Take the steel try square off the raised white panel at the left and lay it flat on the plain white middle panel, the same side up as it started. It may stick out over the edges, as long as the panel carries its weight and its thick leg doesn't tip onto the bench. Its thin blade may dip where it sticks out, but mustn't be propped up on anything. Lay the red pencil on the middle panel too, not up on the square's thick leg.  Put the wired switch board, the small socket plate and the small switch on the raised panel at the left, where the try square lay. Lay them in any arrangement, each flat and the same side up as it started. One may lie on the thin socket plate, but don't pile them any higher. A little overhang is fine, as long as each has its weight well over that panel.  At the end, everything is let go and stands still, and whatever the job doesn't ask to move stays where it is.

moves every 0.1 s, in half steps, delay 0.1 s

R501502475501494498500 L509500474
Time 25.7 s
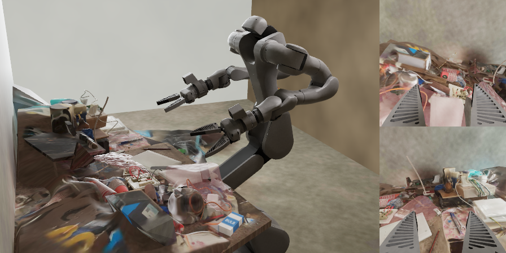C521 R465666751412534467465502594119e624629790 L508667632411535469458466584119e657627701

R500504447501490496500 L520500445
R499502421505470491500 L523498430e504524459
R497500412510452484500 L523496423e513524441
R497494418514442486500 L517500440
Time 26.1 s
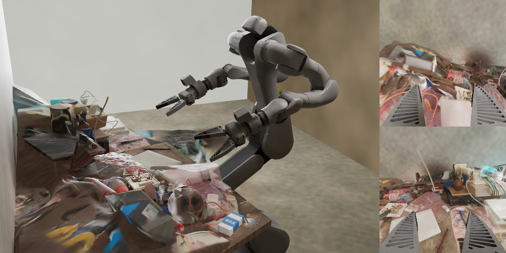C521 R467669736427545449444503583119e605643796 L514667617412535469457467584119e658630696

R495488424513440488500 L508500458
R492488433517442489500 L502500482e519494460
R489490436520444492500 L497500497e526480456
R487492440521444495500
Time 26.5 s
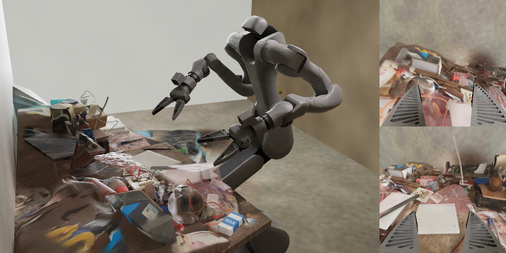C521 R469670721458558430415503553119e564657809 L515667613411534469458467584119e660631689

R490496443523444495500e281448577
R494500445525442496491e299418568 Le517482476
R485500452525444501491 Le520478469
R488496451524444504488
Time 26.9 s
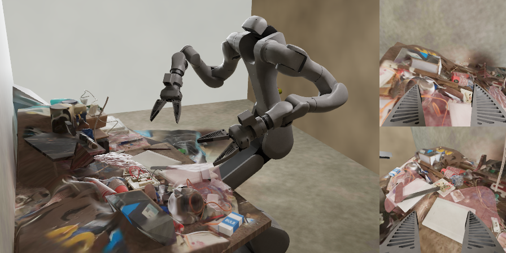C521 R473673708493570429401504514107e526647818 L515667613411534469458467584119e662628685

R483490452523446508493
R482486449522446510488
R475478446521446514492e365404445 Le511486481
R479474439517442517488e376416424 Le512484479
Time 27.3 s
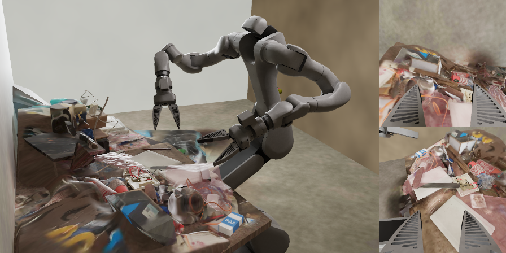C521 R476677700515579441402505481093e503632814 L515667613411534469458466584119e664626683

R481474436519438519492e388424405
R489474430516438521487e401432390
R495474426514440520492
R508486431512440519488
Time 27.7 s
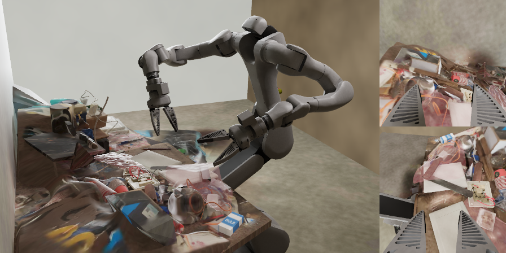C521 R477678690528588462418501443076e485619796 L515667614411535469458467584119e665625680

R513492433512440521493 Le507490487
R515490435509442522488 Le507490486
R518492437509440522492
R522500438506440524488
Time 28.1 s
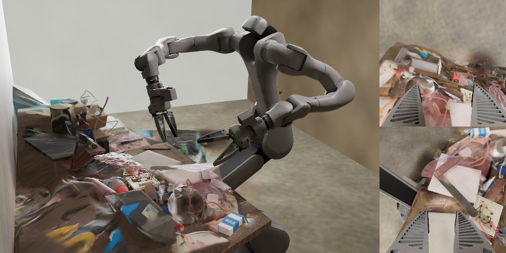C521 R482680678527595484452499412057e477605774 L515667614411535469458467584119e666624679

R524502439506440524492
R527512442504440525491e503448401
R526516439502440524500
R530526441501450522500
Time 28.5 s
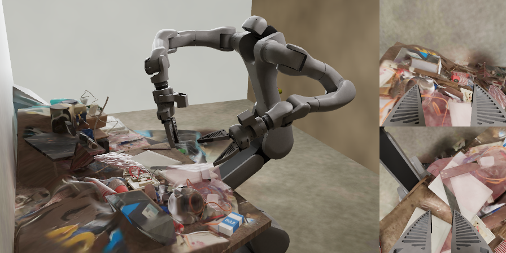C521 R487684667515599495490497401047e477597757 L515667614411535469458467584119e666623679

R535538444501462515500e521484425 Le506490489
R525540464501478509500e515480452 Le507490487
R511528481499490504500
R503514492
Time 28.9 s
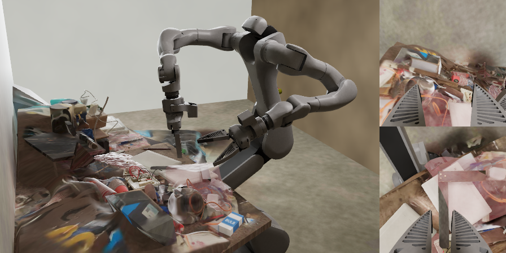C521 R491690661510599497504497400047e479595748 L515667614411534469458467584119e666623678

R501506498e501492496
R502506501e501492496
hold
hold
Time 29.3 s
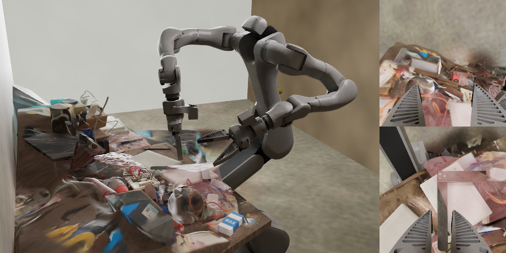C521 R491691661511599497504496400047e479594748 L515667614411535469458467584119e667623677

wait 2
R500504500
R500508500499498502500
R500512500e501474492
R500512500e501466490
R493502495
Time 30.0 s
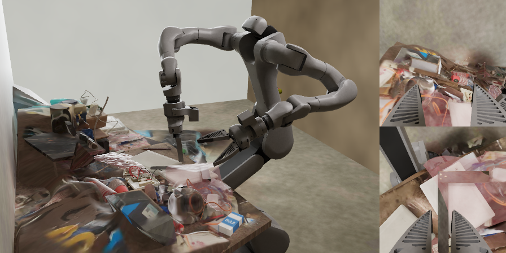C521 R492694661510599497505497400047e479592748 L515667614411535469458467584119e667623677

R495504496
R500510500
R501512498e504480489
R500514500e505476487
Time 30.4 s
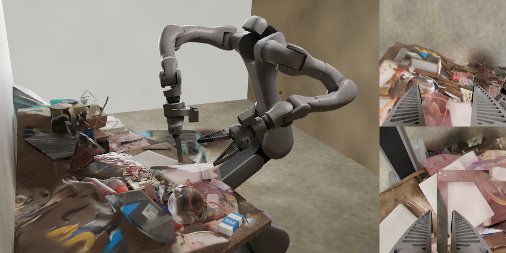C521 R492696661511599497505497400047e480589747 L515667614411535469458467584119e667623677

R496504494
R497504497
R500510500
R500512500e503492491
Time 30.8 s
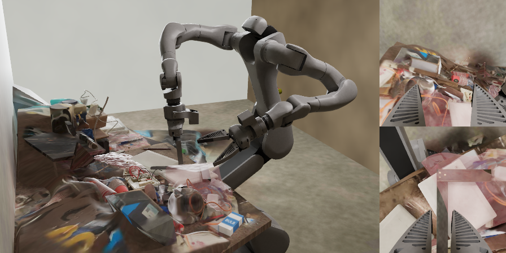C521 R492697660510599497505496400047e480587745 L515667614411535469458467584119e667623677

R500514500e506490489
R499508496
R499508496
R500510500
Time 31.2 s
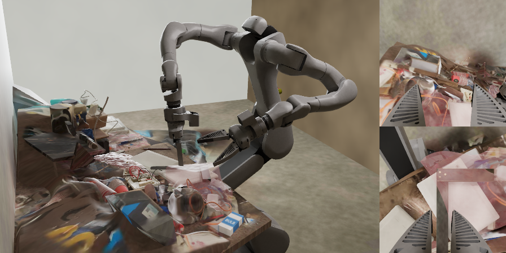C521 R492699660510599497505496400047e480586744 L515667614411535469458467584119e667623677

R502514501
R502516501
R500514500e505496491
R500512500e505494491
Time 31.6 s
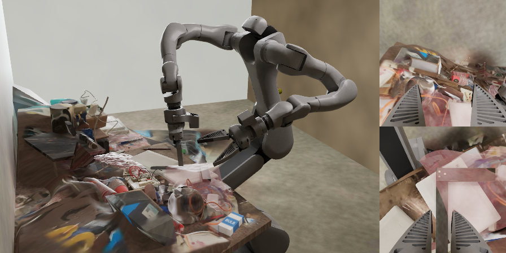C521 R492702661510599497505496400047e481587744 L515667614411535469458467584119e667623677

R499504497
R501504498
R500504500
R500504500
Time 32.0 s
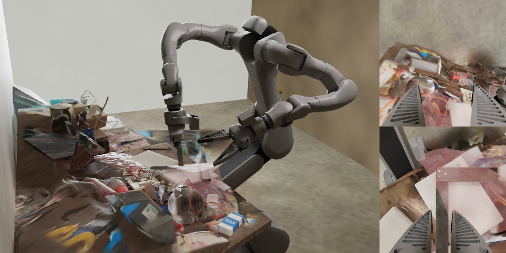C521 R492702660510599497505496400047e481586743 L515667614411535469458467584119e667623677

R500504500
R500506500
R500506500
R499506502
R499504502
R499504502e502494494
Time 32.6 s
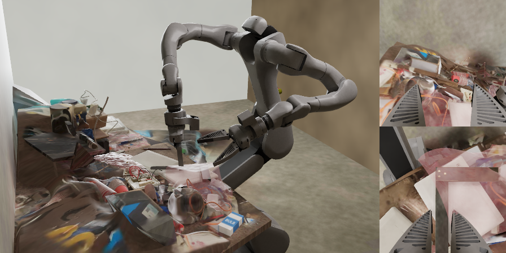C521 R492703660510599497505496400047e481586743 L515667614411535469458467584119e667623677

R500506500e503494492
hold
R500500500
hold
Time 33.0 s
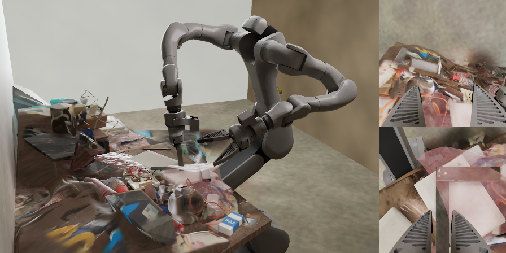C521 R492704660510599497505496400046e481586742 L515667614411535469458467584119e667623677

R500498500
R499496502
hold
R499498502500500500492
R500500500500500500492
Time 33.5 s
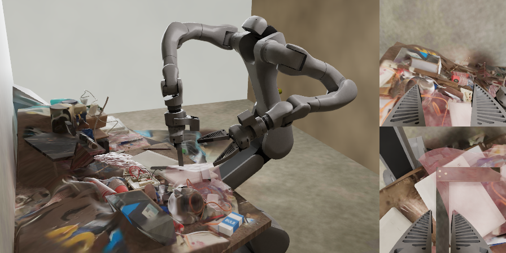C521 R493704660510599497505496400040e481586742 L515667614411535469458467584119e667623677

R500500500500500500460
R500500500500500500462
R500500500500500500471
R500498500500500500471
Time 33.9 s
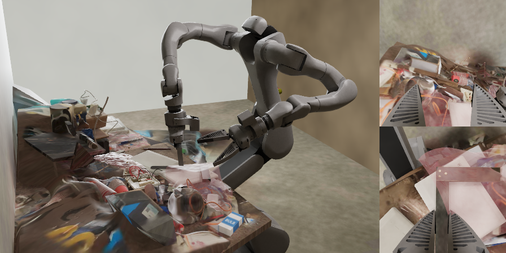C521 R492704660510599497505496400029e481585743 L515667614411535469458467584119e667623677

R498490499500500500471
R497480501
R495450502
R494422500
R496442494
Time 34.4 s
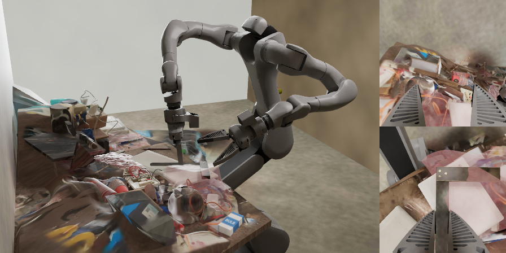C521 R491695661510599497505497400029e481582744 L515667614411535469458467584119e667623677

R497474497
R503492499
R503494497
R503494497
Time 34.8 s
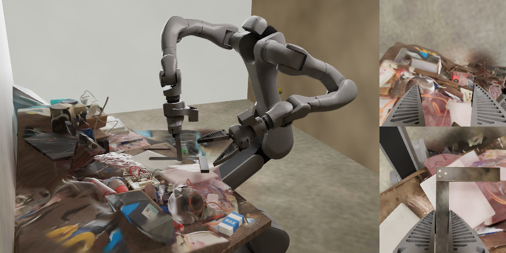C521 R491694661509600497505497400029e481579744 L515667614411535469458467584119e667623677

R503494497
R503494497
R503494497
R501494496
R501496498
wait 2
R487500519500504500490
R476500538
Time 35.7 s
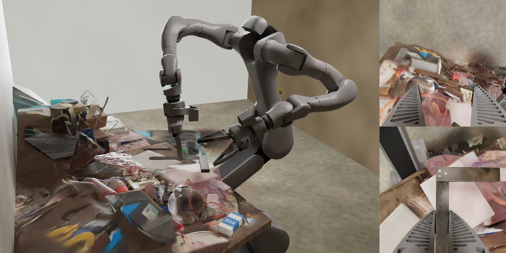C521 R491693662510599497505496400029e480578747 L515667614411535469458466584119e667623677

R454504570501520498490
R439506593503532499490
R427506608503542499490
R424504611501544498490
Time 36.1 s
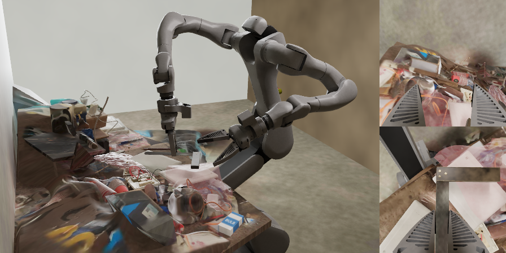C521 R480694681511599496483498401029e477576763 L515667614411535469458466584119e667623677

R423506615501544498490e488506617
R425508614501546496490e495516615
R434520608501544496490
R441532606501542496490
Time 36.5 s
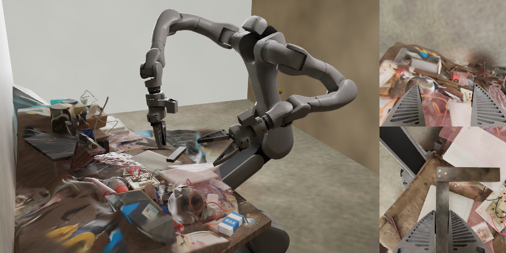C521 R468696700512599494458499409029e475576780 L515667614411535469458466584119e667623677

R455540577501528498490
R467552556501518498490
R485556529501508498490e500544517
R502554513e498544506
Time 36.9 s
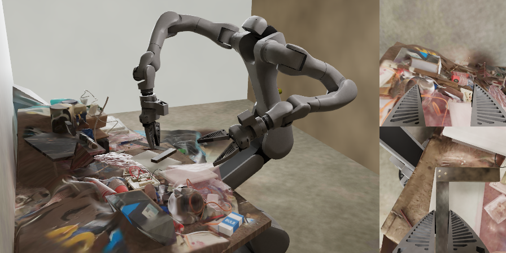C521 R460704711511599492446500416029e476580789 L515667614411535469458466584119e667623677

R509540503
R506530502
R500520500
R500516500
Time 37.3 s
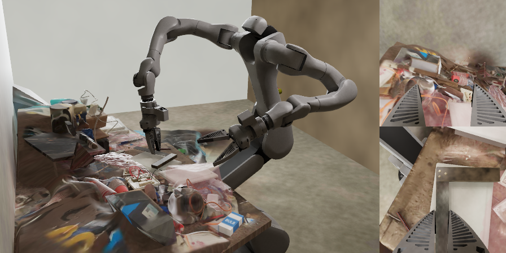C521 R462710711512599492445500416029e476585790 L515667614411535469458466584119e667623677

R498510499499500502514
R497506501499500502513
R499504502502500501512
R499504504
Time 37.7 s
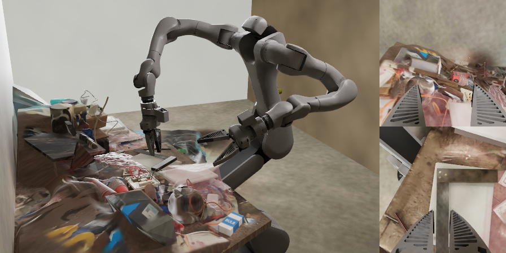C521 R462710711512599492445500416040e476585790 L515667614411535469458466584119e667623677

R499504504
R501504503
R501504503
R501504503
R501504503
R501504503
R501504503
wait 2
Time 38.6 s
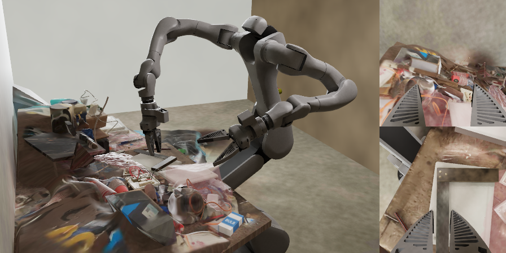C521 R462711711512599493445500416040e476584790 L515667614411535469458466584119e667623677

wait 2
R496478511
R494456521
R492456552501480504500
R496470582503458510500
R502486590505446510489
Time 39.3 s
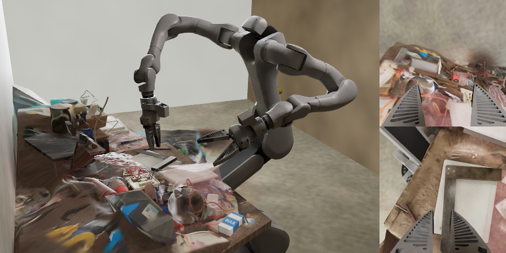C521 R461705722509599496458501409040e478581796 L515667614411535469458466584119e667623677

R503494582502442511489e527488561
R505516568500444511486e522504552
R510534557499450508494
R511538529501468504494
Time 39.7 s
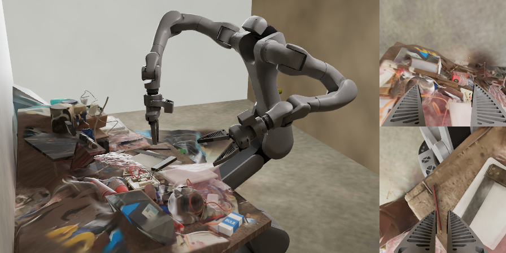C521 R460708736501600500496500400021e482579805 L515667614411535469458466584119e667623677

R509532510499486502500
R508522501
R509510503
R504504501
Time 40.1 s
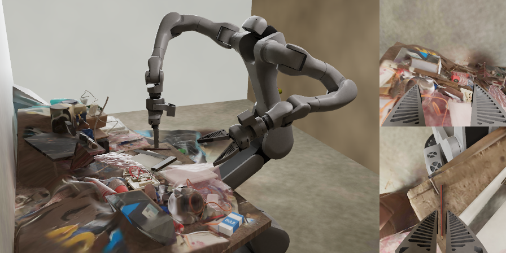C521 R461712737500600500502500400019e482581806 L515667614411535469458466584119e667623677

R504502501
R504502501
R504502501
R504502501
R504502501
R503502503
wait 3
R500504500
R498508499
R500508500
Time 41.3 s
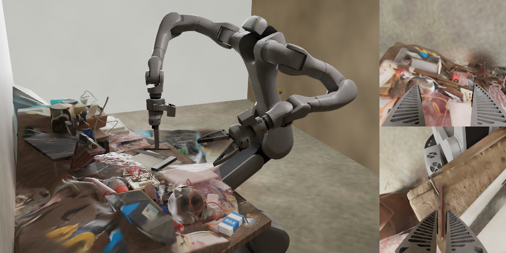C521 R461713737500600500502500400019e482581806 L515667614411535469458466584119e667623677

R500506500
R498506499
R498508499
R498506499
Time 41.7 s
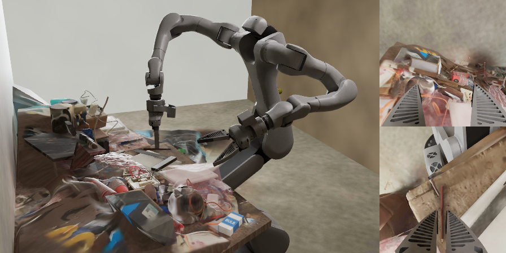C521 R461714737500600500502500400019e482581805 L515667614411535469458466584119e667623677

R498504499
R497504501
R498504499
R498504499
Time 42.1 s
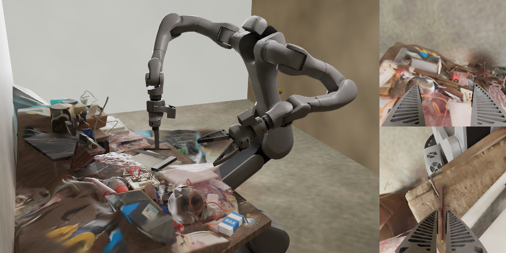C521 R461715737500600500503500400019e482582805 L515667614411535469458466584119e667623677

R497504501
R497504501
R498504499
R498504499
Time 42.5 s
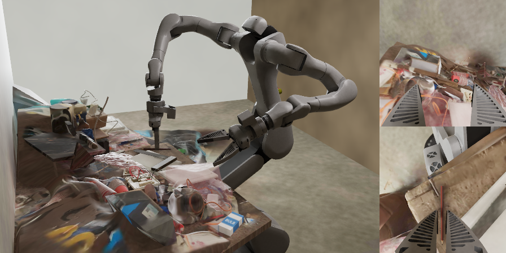C521 R461715737500600500503500400019e482582805 L515667614411535469458466584119e667623677

R498504499
R498504499
R498504499
R498504499
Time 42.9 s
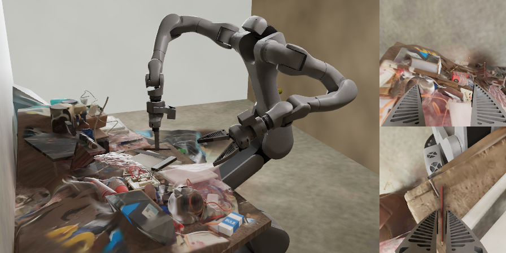C521 R462716737500600500502500400019e482582805 L515667614411535469458466584119e667623677

R500500500
hold
R500498500
R500496500
R499494502
R497496501
R499498502500500500492
R499500502500500500492
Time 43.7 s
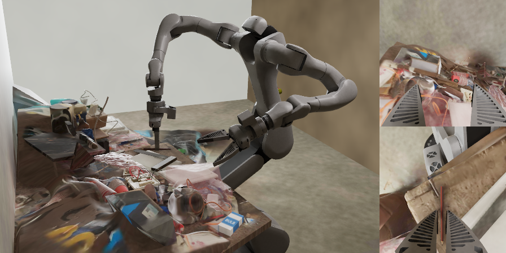C521 R461715737500600500502500400013e482582805 L515667614411535469458466584119e667623677

R499502502500500500485
R500502500500500500489
R500500500
hold
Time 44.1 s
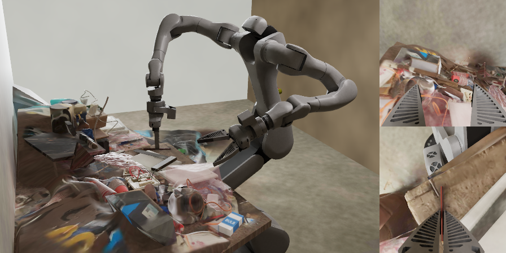C521 R461715737500600500502500400005e482581806 L515667614411535469458466584119e667623677

R500490500
R500478500
R499448502
R497424501
R496446499
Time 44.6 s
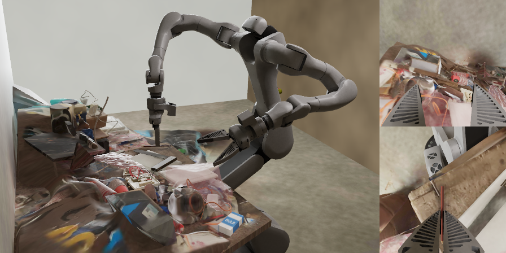C521 R462707738501600500502500400005e483579807 L515667614411535469458466584119e667623677

R495476496
R498494499
R498496499
R500496500
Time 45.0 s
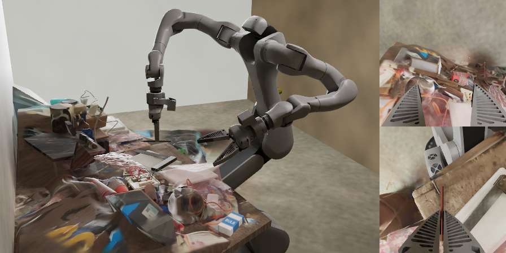C521 R461704737500600500502500400004e482577805 L515667614411535469458466584119e667623677

R498496499
R498496499
R498496499
R498496499
R498496499
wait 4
R492498474
R486496450500502500496
R480502420503506499496
R474504399503510499496
R471510390502510501496
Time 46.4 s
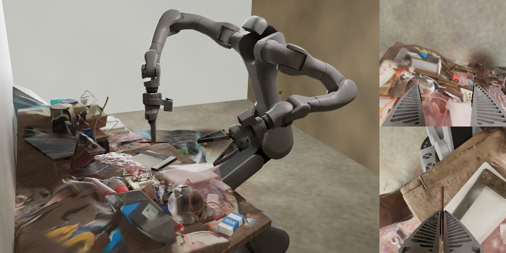C521 R456702722500600499498499400004e479578795 L515667614411535469458466584119e667623677

R471514390502510501496e474544399
R477520405503508499496e482548409
R486530421503508497496
R494538451
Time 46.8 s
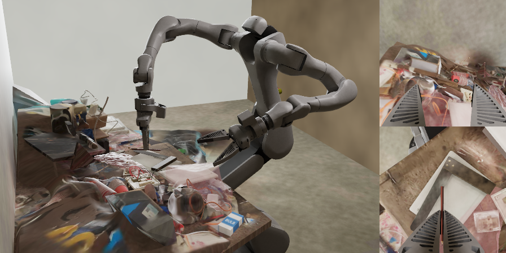C521 R450704702500600500491500400004e475585779 L515667614411535469458466584119e667623677

R502542471
R505538491
R504528495
R504520499
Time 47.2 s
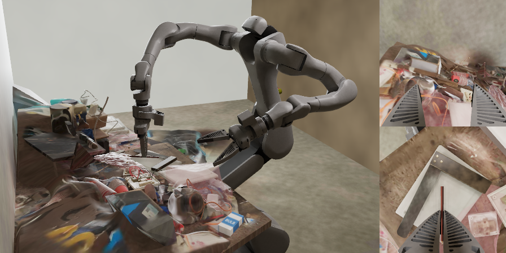C521 R450709699500600501490501400004e474589772 L515667614411535469458466584119e667623677

R504516499
R504512501500498500514
R502510501500498500512
R503508503500500500511
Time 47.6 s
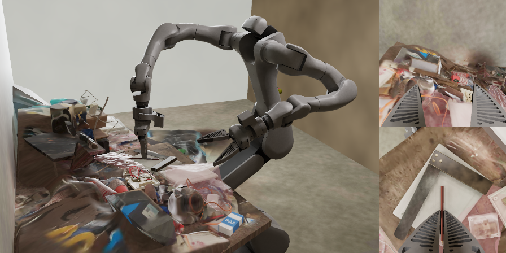C521 R450710698500600500491500400014e474590772 L515667614411535469458466584119e667623677

R503508503
R501508503
R501506503
R501506504
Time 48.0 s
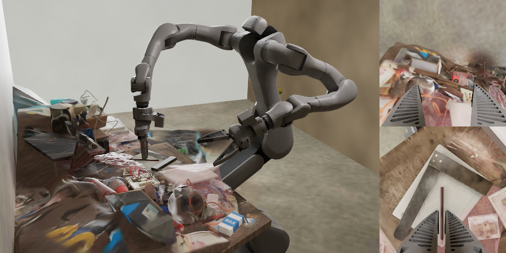C521 R450711698500600500491500400015e474590772 L515667614411535469458466584119e667623677

R501506503
R501506503
R501506503
R501506503
R501506503
R501506503
R501506504
R501504504
R501504504
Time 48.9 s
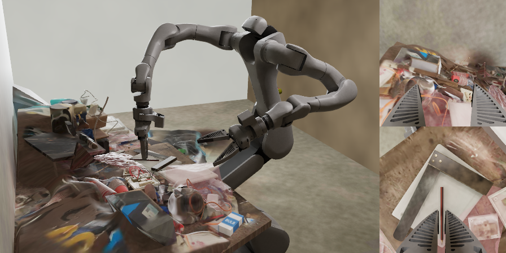C521 R450711698500600500491500400015e474589774 L514667614411535469458466584119e665626674

R501504503
R499502502
R499502504
R499502504
hold
hold
R499502502
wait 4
R501474503 L476498508501504498500
R501444504 L452496517501506496500
R486414527487500495500 L420490529502524484500
R474398548471500492500 L400488536503542473500
R466418566465502490500 L392482542497556467500e363556243
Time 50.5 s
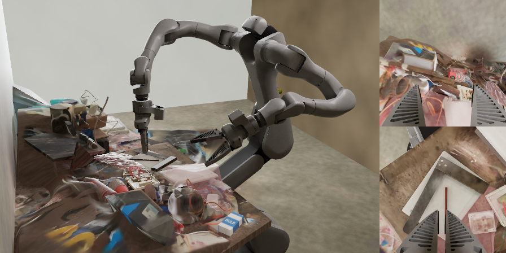C521 R449699704504600492492493401015e475586783 L503669619413546483465466587119e656631657

R464448576467502490500 L394480534492558463500e339474219
R473472563479502494500 L399482526487560459500e324382227
R479480548489502496500 L398484523483562458500e305306260
R487486519494500498500e508512524 L399486521479564457500e288242316
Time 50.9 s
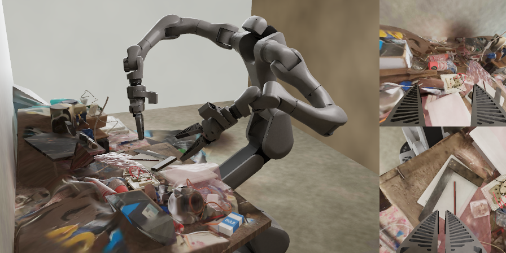C521 R444692716509597477490478403015e480585801 L484669631427566517496471596119e626623614

R492492506e504510512 L400484519476564455500e259210371
L396478505471564458500e219346412
L387466489464564457500e198338447
L382468498457574453500e168300479
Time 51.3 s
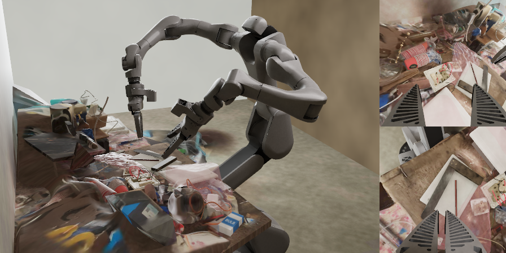C521 R444692717509597476490477403015e480586803 L475673640442576530516474595119e601606599

L372468514449586446500e131248521
L372478520435598443500e107226572
L375490517420608438500e091202634
L391516491403616440500e097196687
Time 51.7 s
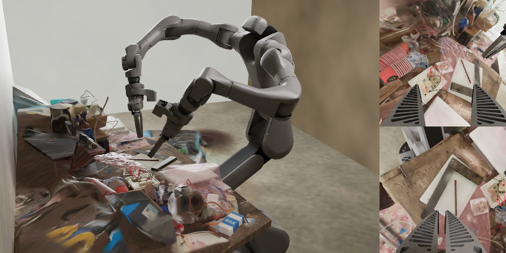C521 R444691717509597476490477403015e480586803 L463677656458578546537469588119e574601598

L407538452383622441500e120206744
L423564396366624452500e161236776
L436586346355626461500e207282803
L444590300357614472500e271336784
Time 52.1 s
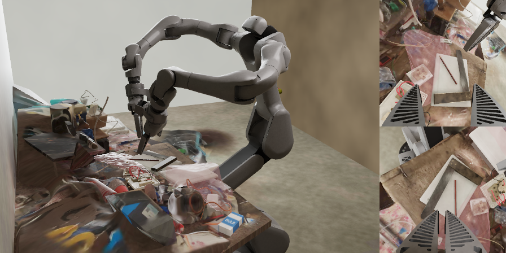C521 R444691717509597476490477403015e480586803 L457689678487587548563470571119e540588613

L447582279368600483500e331394752
L451540310400572490500e397442688
L459508396444540497500e450480612
L475496487485514501500
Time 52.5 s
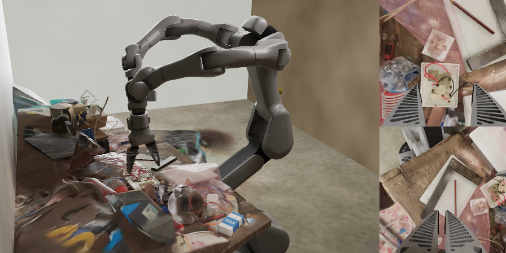C521 R444691717509597476490477403015e480586803 L451702650505600494589499546119e519576639

L494500504
hold
hold
hold
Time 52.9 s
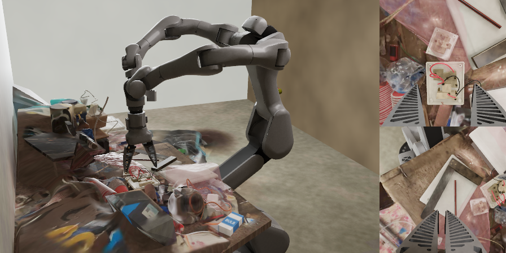C521 R444691717509597476490477403015e480586803 L451702650504600493589499545119e517577643

L500522500
L501544498501500503500
L503554497
L504550499
L502538501
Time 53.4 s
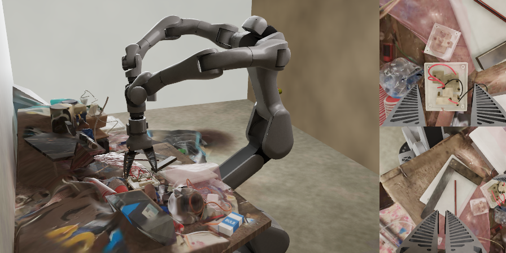C521 R444691717509597476490477403015e480586803 L451711649504600494589500545119e517580642

L501528503
L500518500
L499512502
L497506501
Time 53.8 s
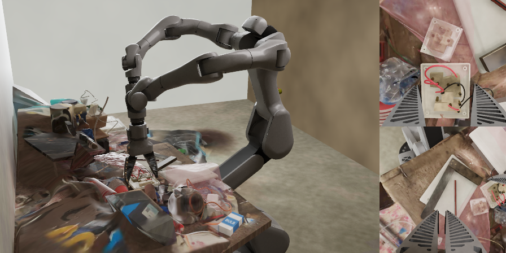C521 R444691717509597476490477403015e480586803 L451714649504600494589500545119e516583643

L497504501
L499504502500502500476
L499504502500502500476
L504504506501500498487
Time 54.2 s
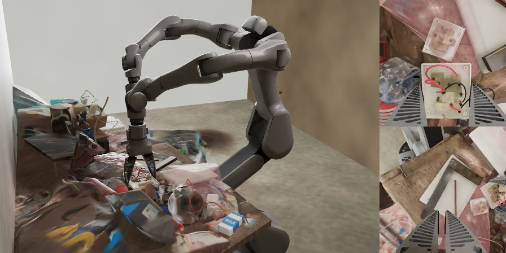C521 R444691717509597476490477403015e480586803 L451714649503600493589500545106e516583643

L505502504501500498489
L505490504500500500489
L506478502500500500489
L500458500
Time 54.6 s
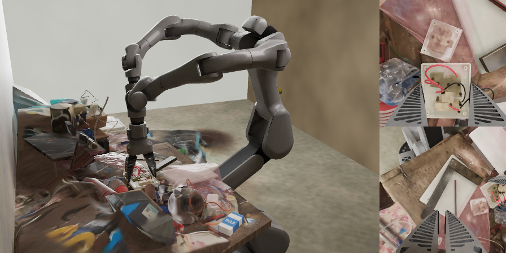C521 R444691717509597476490477403015e480586803 L451713650503600493590500544106e516581643

L498444499
L497444501
L497448501
L497468501
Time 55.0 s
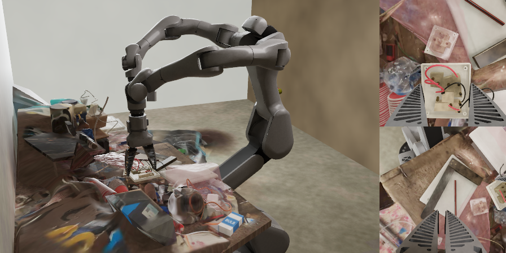C521 R444691717509597476490477403015e480586803 L451702650503600493590500544106e517576641

L497486501
hold
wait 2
L522494499502496501490
L541490498504492501490
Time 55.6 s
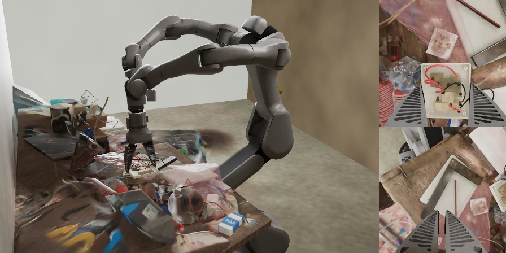C521 R444691717509597476490477403015e480586803 L452701650503600494589500545106e520574638

L572482490502478507490
L593478489501466509490
L610484478501462509490
L615496475501464509490
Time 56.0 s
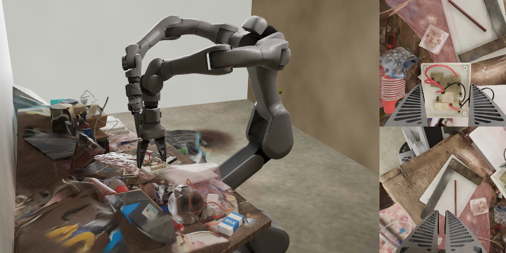C521 R444691717509597476490477403015e480586803 L470697651498600497577504563105e530572622

L602502475498470506490
L588498479497476508490e559482447
L561508479498484506490e542486466
L529520485499492504490
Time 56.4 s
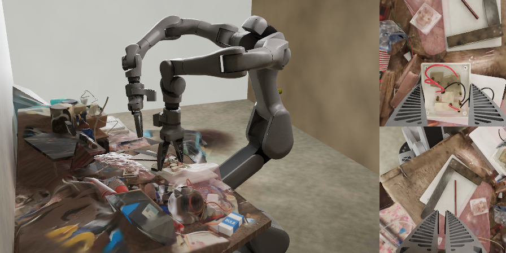C521 R444691717509597476490477403015e480586803 L485699648496600496568506573105e538572613

L504520495
L500520500
L502518501e492480512
L499514497e490470516
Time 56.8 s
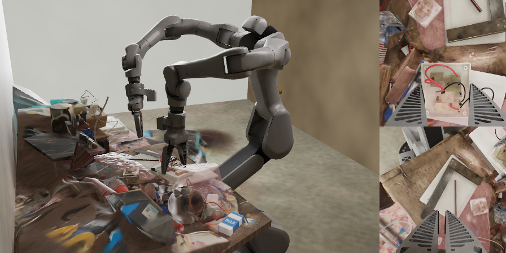C521 R444691717509597476490477403015e480586803 L487703647497600496568505573105e539571612

L484494503501502504514
L489494502501502504514
L496498501499500502511
Le495484509
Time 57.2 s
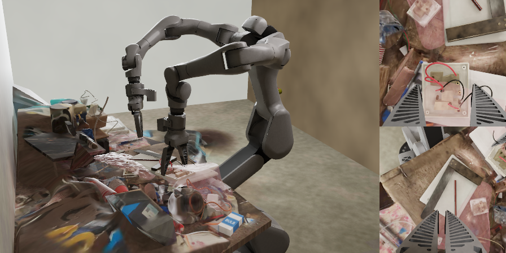C521 R444691717509597476490477403015e480586803 L485702648495600496568506573117e538568614

Le494484511
L493496502
hold
hold
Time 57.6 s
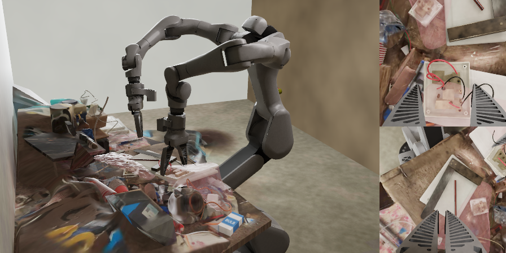C521 R444691717509597476490477403015e480586803 L485702647495600495568507573117e538566615

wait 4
L491480507
L483458513
L457454521498522499500
L441462528495542496500e459452568
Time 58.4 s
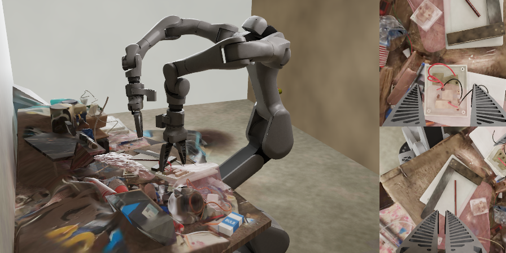C521 R444691717509597476490477403015e480586803 L480697651496600496575506566117e535561620

L449474531494554494500e457448578
L443474528494560498500
L452482527494560498500
L455484526494560498500
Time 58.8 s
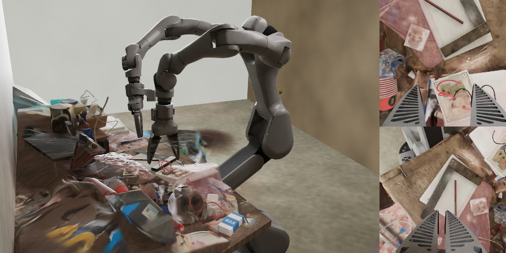C521 R444691717509597476490477403015e480586803 L472694655497600494593505536117e530555630

L455486526494562498500
L455486524494562500500
L457488525492560499492
L457490525492560499492
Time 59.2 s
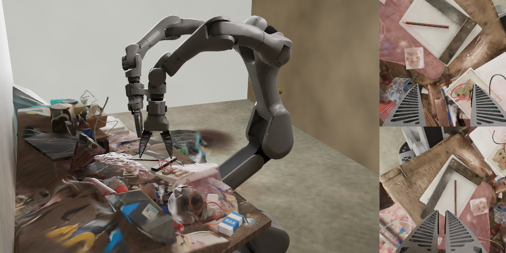C521 R444691717509597476490477403015e480586803 L464691659495600491600504494114e527552638

L457492525492560499491e488508521
L458494523493560502500e489510513
L461500526496560501494
L462502523493560502500
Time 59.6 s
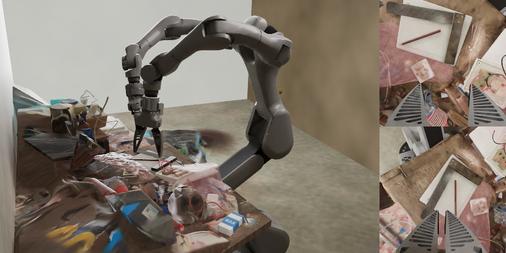C521 R444691717509597476490477403015e480586803 L454690664489599489586504449102e524553643

L460504522493560502493
L462506524493560502495
L460510522494560504493
L462514523494560504500e488524504
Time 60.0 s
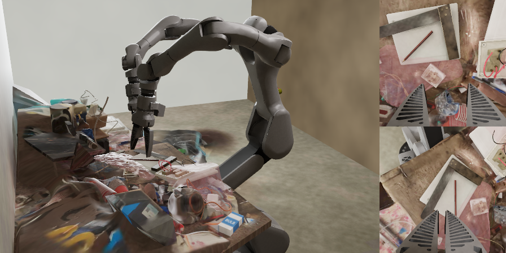C521 R444691717509597476490477403015e480586803 L446690667483598490561502421094e522555646

L465520519494560504494e487530502
L467526522497560503500
L471538517499556504500
L474548512498554506500
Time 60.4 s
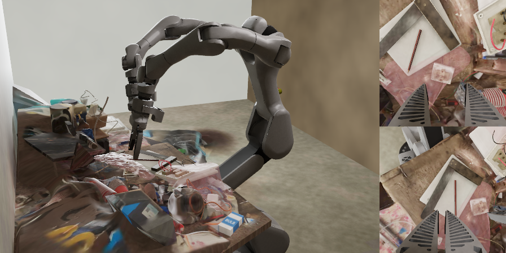C521 R444691717509597476490477403015e480586803 L438694671476597495523501403088e520560648

L487548506497534501500
L496540505498516499500
L497524503
L499510502
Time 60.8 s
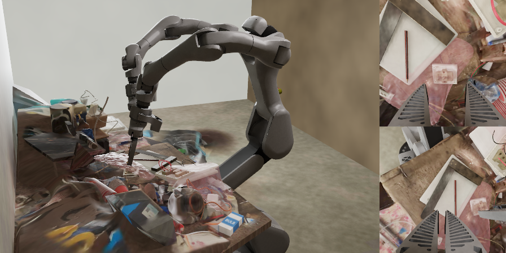C521 R444691717509597476490477403015e480586803 L437701671474597498507500400088e518565650

L497502501
hold
hold
hold
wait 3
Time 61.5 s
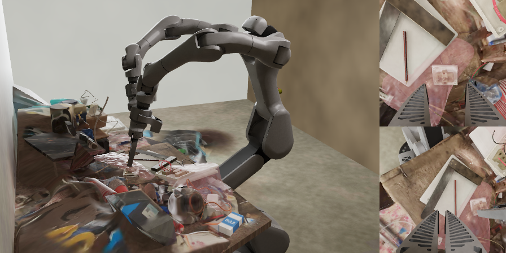C521 R444691717509597476490477403015e480586803 L437702671474597498507500400088e517566650

hold
L494522500
L487544500
L490554499
L494550500
L496538501
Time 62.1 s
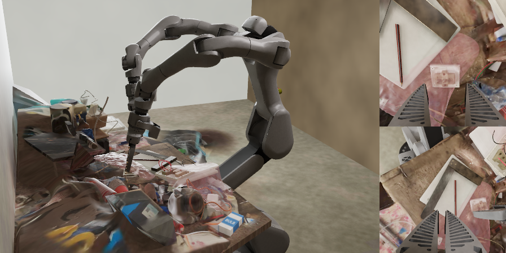C521 R444691717509597476490477403015e480586803 L433710671473596498507500400088e515572653

L500528500
L501518498
L501514498
L501508498500500500494
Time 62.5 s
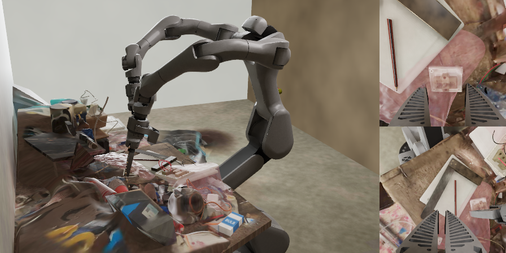C521 R444691717509597476490477403015e480586803 L433713672473596498507500400088e514575654

L503504497501500498494
L503500497500500500473
L503500497500500500477
L501498496500500500487
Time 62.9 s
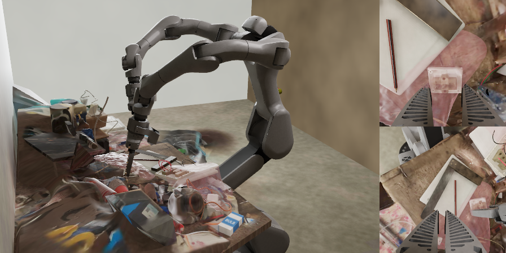C521 R444691717509597476490477403015e480586803 L433714672474596499507501400071e514576654

L499498496500498500488
L499488496500498500488
L500476494
L503456497
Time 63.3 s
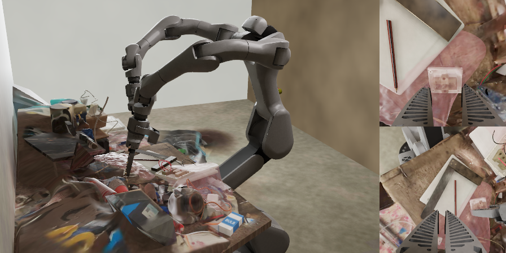C521 R444691717509597476490477403015e480586803 L434711671474596499507500400071e515573653

L507442498
L509442499
L510448497
L504468499e509482482
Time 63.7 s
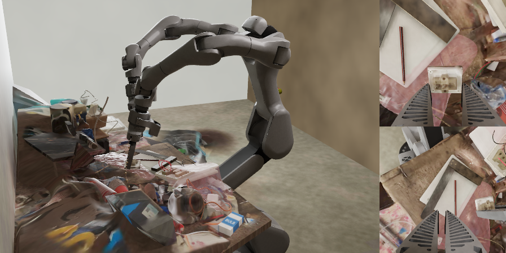C521 R444691717509597476490477403015e480586803 L435702672474596499507501400071e516568651

L499484497e505496487
L502500494
L503502497
hold
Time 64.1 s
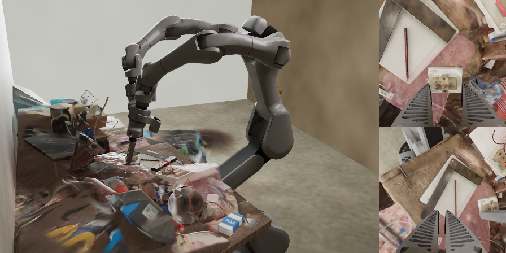C521 R444691717509597476490477403015e480586803 L435701672474596499507501400071e518565649

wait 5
L509474499
L515448499
L539414497498500499490
L565396491
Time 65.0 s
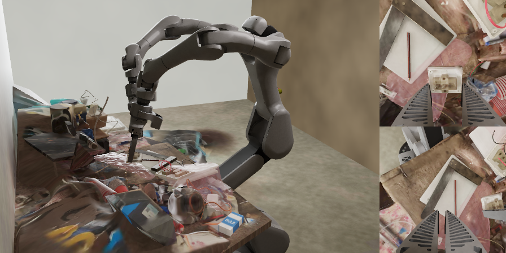C521 R444691717509597476490477403015e480586803 L442691671476597498507499400071e523557644

L593408482496500499490
L611430474496500499490
L628462467496498499490e578450418
L632478469496498499490e580470414
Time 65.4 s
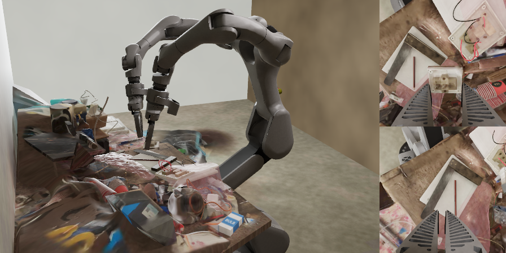C521 R444691717509597476490477403015e480586803 L463681667477597495506496400071e534545634

L634490469497498497490
L635492467496498499490
L633494467496500499490
L632496469496500499490
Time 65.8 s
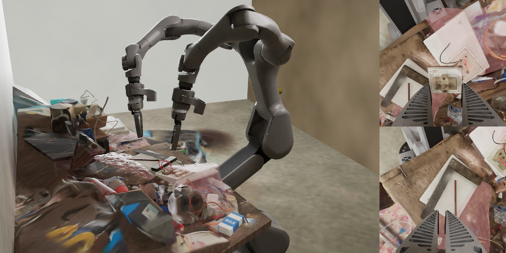C521 R444691717509597476490477403015e480586803 L491681660480598491506492400071e549542620

L621516469e575524433
L610536471498498499490e562542435
L571562481
L532576488
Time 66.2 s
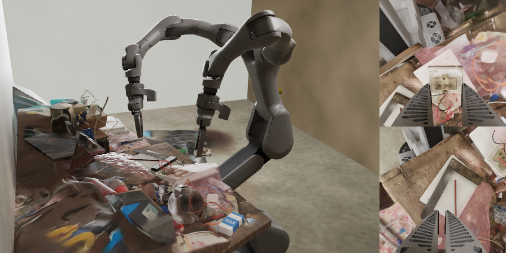C521 R444691717509597476490477403015e480586803 L512687653481598489506489401071e559546610

L513570494
L504558499
L498540499
L501528498
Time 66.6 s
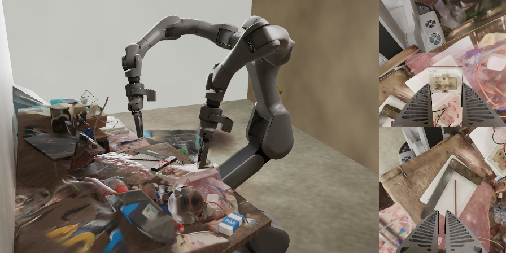C521 R444691717509597476490477403015e480586803 L512699652481598489506490401071e555553608

L501516498
L500512500
L500506500500500500514
L500504500500500500513
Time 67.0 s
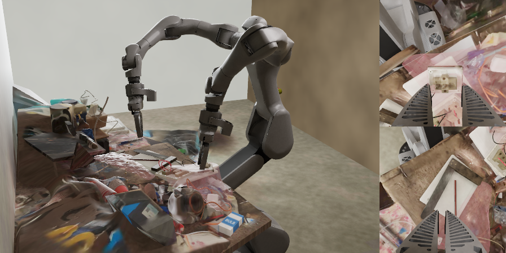C521 R444691717509597476490477403015e480586803 L512701652482598489506490401072e553555608

L499502502500500500511
hold
hold
hold
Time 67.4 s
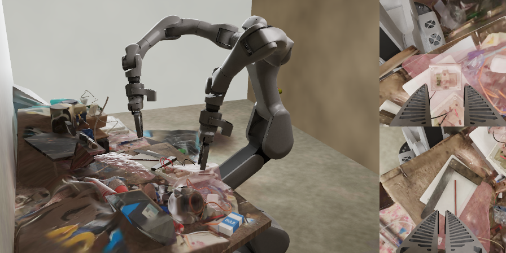C521 R444691717509597476490477403015e480586803 L513701652482598489506490401082e553555609

hold
hold
hold
R483508507502490505500 L504476501
R466514511505478510500 L508454503
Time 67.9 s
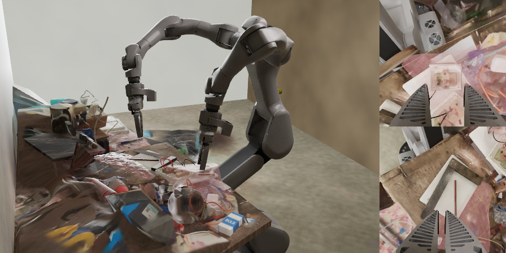C521 R442692718508597477493478403015e480586801 L513700652482598489506490401082e556553608

R462516510507464515500 L503424480502494501500
R465516509508454520500 L498404459504490501500
R468516508507450522506 L479414422506482502500
R468516506505452521506 L461432395508474503500
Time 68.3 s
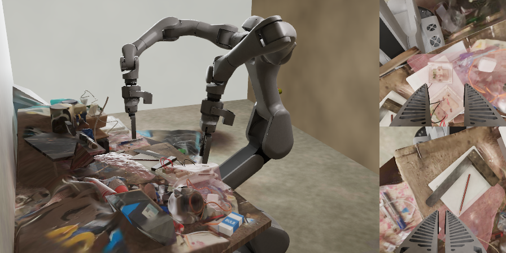C521 R434695721500599484525485404017e478587796 L514686645484598490513492401082e569549605

R470516506503452520509 L458450392509472503500e596534469
R469516508501452520506 L461460401509476505500e574542471
R472516507499452521509e505526515 L475476421509480503500
R473518510497452520507e510530527 L479480433508484501500
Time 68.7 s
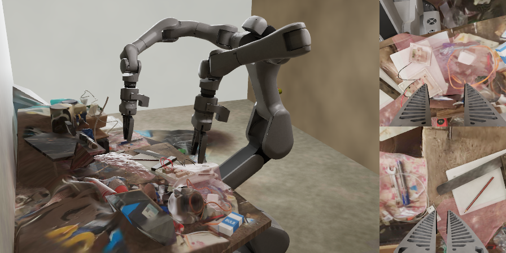C521 R425697722488598484558494419026e478589796 L506678624483598493530498405082e583552601

R478524513496454518509 L485486452504492499500
R476522513494454517506 L492490463
R476514506493470513500 L496494482e508512494
R481512506494486506500 L498496493e508512494
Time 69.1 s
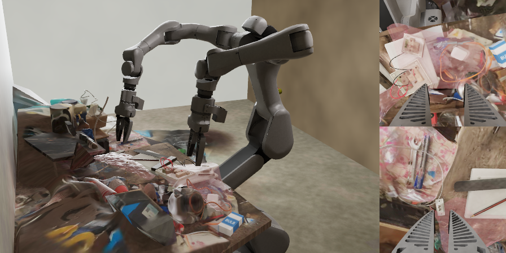C521 R419701725482595476580500440034e480592801 L503675617483598494533500406082e586553601

R490510505497494501500 L506506500
R501508504 L506504500
R501504503 L504502499
R501504503 L504502499
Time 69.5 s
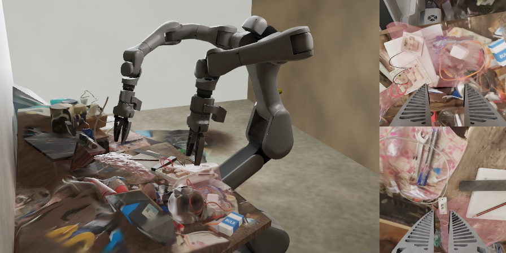C521 R417701725482595475581500442034e480593802 L504676617483598494533500406082e586554600

R501504503 L504502499
R501504503
R501506503
R501506503
R501504503
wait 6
R495522490
R492542482500502500500
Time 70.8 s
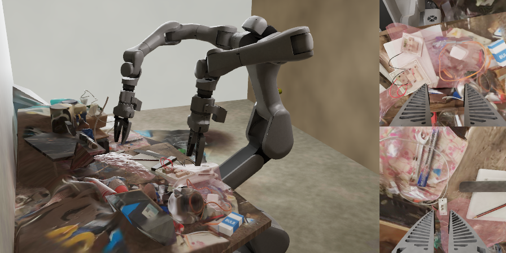C521 R417703725482595475581500441034e480594801 L504676617484599494533500406082e586554600

R494550481
R495548485
R495536490
R498526493
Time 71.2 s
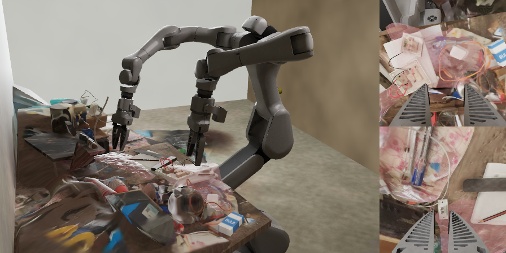C521 R415712722482595475581500441034e479598798 L504676617484599494533500406082e586554600

R500516494
R501512496
R501506498
hold
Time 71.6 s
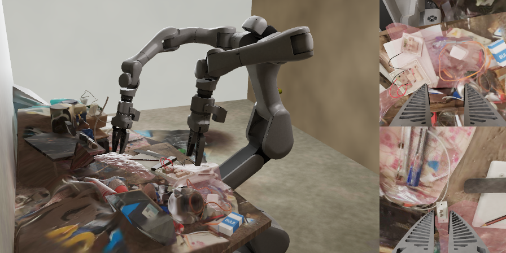C521 R415714721482595475581500441034e479599796 L504676617484599494533500406082e586554600

R501500498500500500477
R501500498500500500477
R500500500500500500487
R500500500500500500487
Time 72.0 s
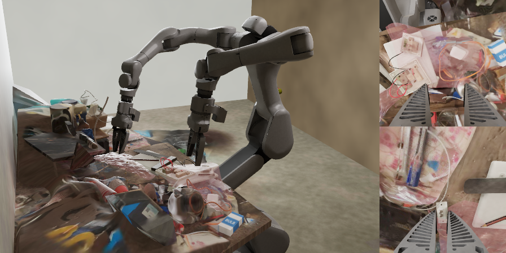C521 R415714721482595475581500441025e479599796 L504676617484599494533500406082e586554600

R503498492500500500487
R506496483
R508484477
R509470474
R505450485
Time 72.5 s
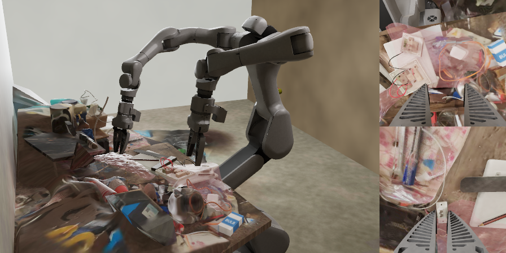C521 R417713719482595476581500441025e478598795 L504676617484599494533500406082e586554600

R501438496
R501440504
R499446504
R497464501e503496510
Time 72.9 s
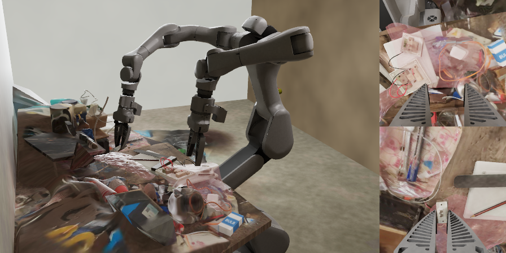C521 R418704719483595476581500441025e478595797 L504676617484599494533500406082e586554600

R494478498e502504505
hold
hold
R499496497
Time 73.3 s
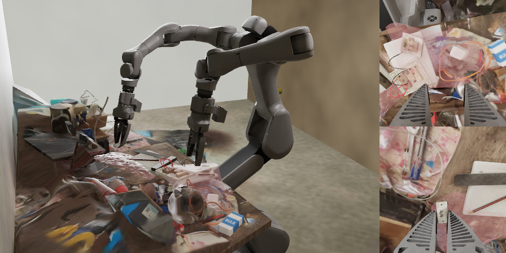C521 R418702719482595475581500441025e479595798 L504676617484599494533500406082e586554600

R499496497
hold
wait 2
R521496488
R544494478500502500490
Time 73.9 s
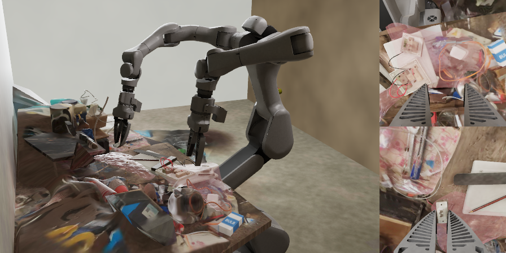C521 R419701719481595475581500441025e479595799 L504676617484599494533500406082e586554600

R578490460500506500490
R597486450497510501490
R610486442497512501490
R615486439497516501490
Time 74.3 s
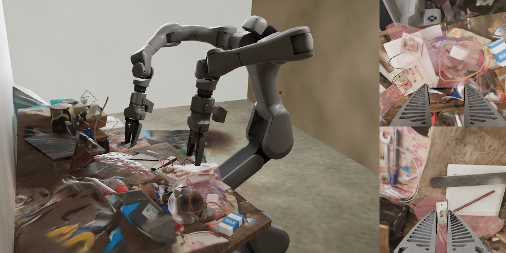C521 R437699710480595477576500435025e480596800 L504676617484599494533500406082e586554600

R618484436495516502490e501522496
R620486437495516502490e497528484
R626492439496518499490
R627490435498516499490
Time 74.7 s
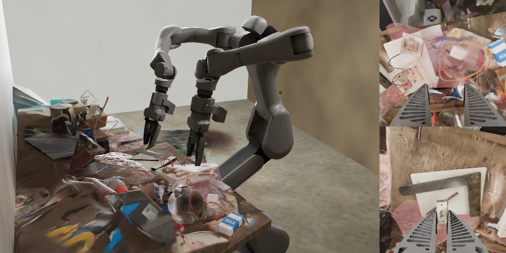C521 R460696698475594478567500426025e479599797 L504676617484599494533500406082e586554600

R625486434497516501490
R628488433496516501490
R631490432496516501490e482502390
R632490435498516499490e483454358
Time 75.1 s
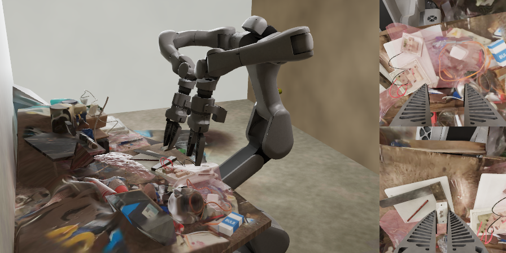C521 R484693685471593479557499418025e477601780 L504676617484599494533500406082e586554600

R618492436499512502490
R601492432498510506490
R580520444499508504490e526470369
R552536451e529488400
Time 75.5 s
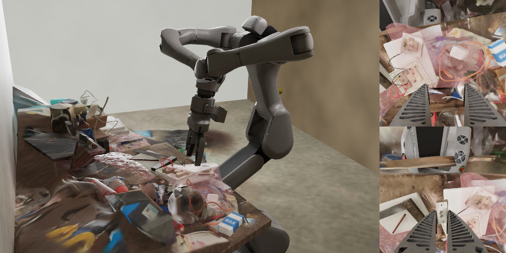C521 R505694674469593481550499413025e477596756 L504676617484599494533500406082e586554600

R518542468
R498542482
R490534492e507484481
R493524495e507468479
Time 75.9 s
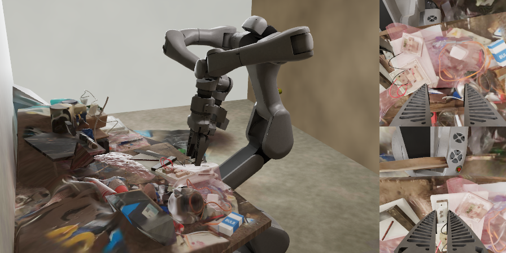C521 R508702670469593481550499413025e480594746 L504676617484599494533500406082e586554600

R485508495
R486506497
R492506499499502502514e506466483
R494502500499502502510e509456480
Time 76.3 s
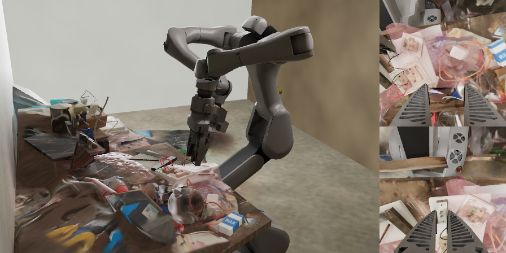C521 R507704669469593481549499413026e481591744 L504676617484599494533500406082e586554600

R488496498499500504508
R490498499
R493500502
R493500502
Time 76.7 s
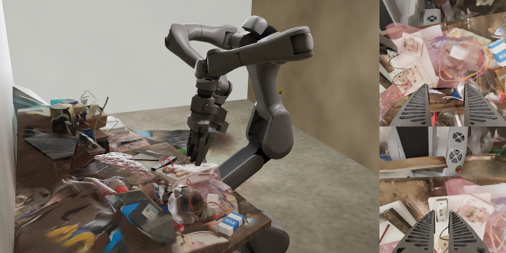C521 R506703669468593480550499413033e481586743 L504676617484599494533500406082e586554600

R493500502
R493502502
R493502502
R495500502
R495500502
R495500502
R496502501
R496502501
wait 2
R494480504
R491460507
R455442501
R419438501e486422550
R390440493e487422559
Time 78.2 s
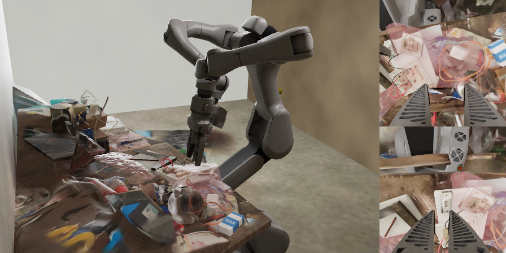C521 R497694670469593481550499413033e479578749 L504676617484599494533500406082e586554600

R374442491
R370448494499500502513
R372452497500502500513
R382458496500502500533
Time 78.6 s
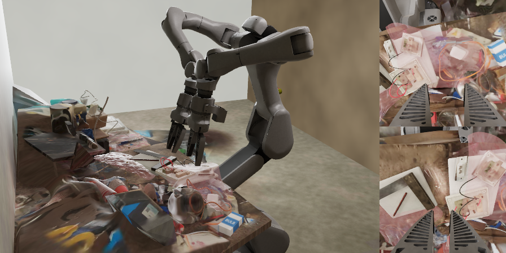C521 R475685668469593481550499413044e478570758 L504676617484599494533500406082e586554600

R393462496500502500527
R413470499500500500540
R426474499499500502527
R447480500501500503539
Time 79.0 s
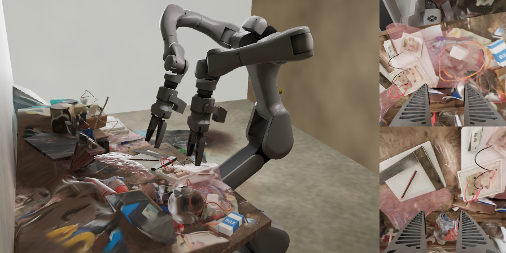C521 R457679668468593481549499413098e477569763 L504676617484599494533500406082e586554600

R460486499502500501527e496512505
R479492499500498500516e496512505
R496500499
hold
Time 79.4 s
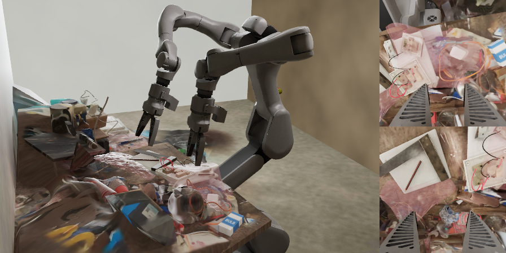C521 R452677668468593481549499413118e477569764 L504676617484599494533500406082e586554600

R504502499
R504502499
R503502499
hold
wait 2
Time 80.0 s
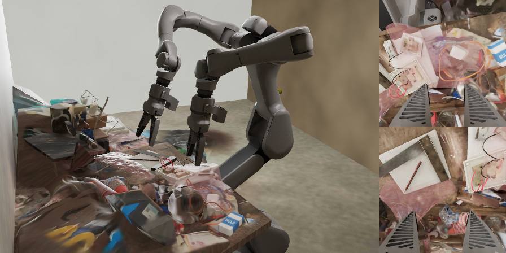C521 R453678668468593481550499413118e477569764 L504676617484599494533500406082e586554600

hold
hold
hold
hold
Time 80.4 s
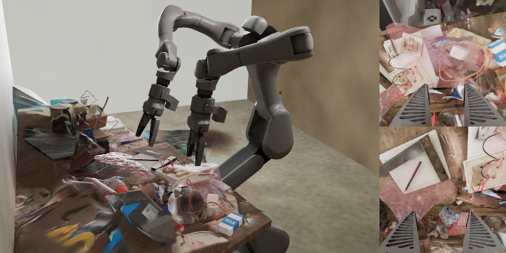C521 R453677668468593481550499413118e477569764 L504676617484599494533500406082e586554600

hold
hold
hold
hold
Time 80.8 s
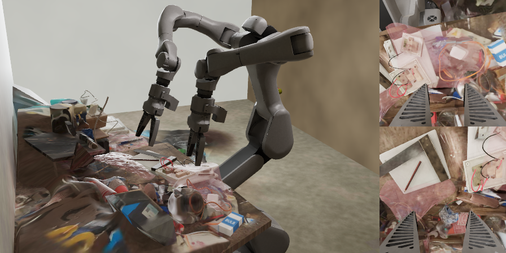C521 R453677668468593481550499413118e477569764 L504676617484599494533500406082e586554600

hold
hold
hold
hold
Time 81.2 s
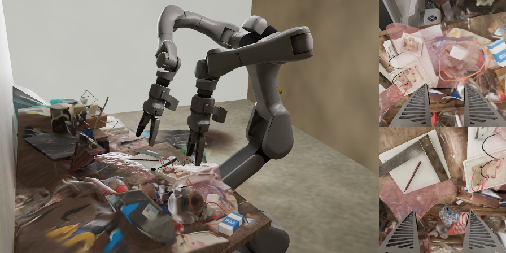C521 R453677668468593481550499413118e477569764 L504676617484599494533500406082e586554600

done
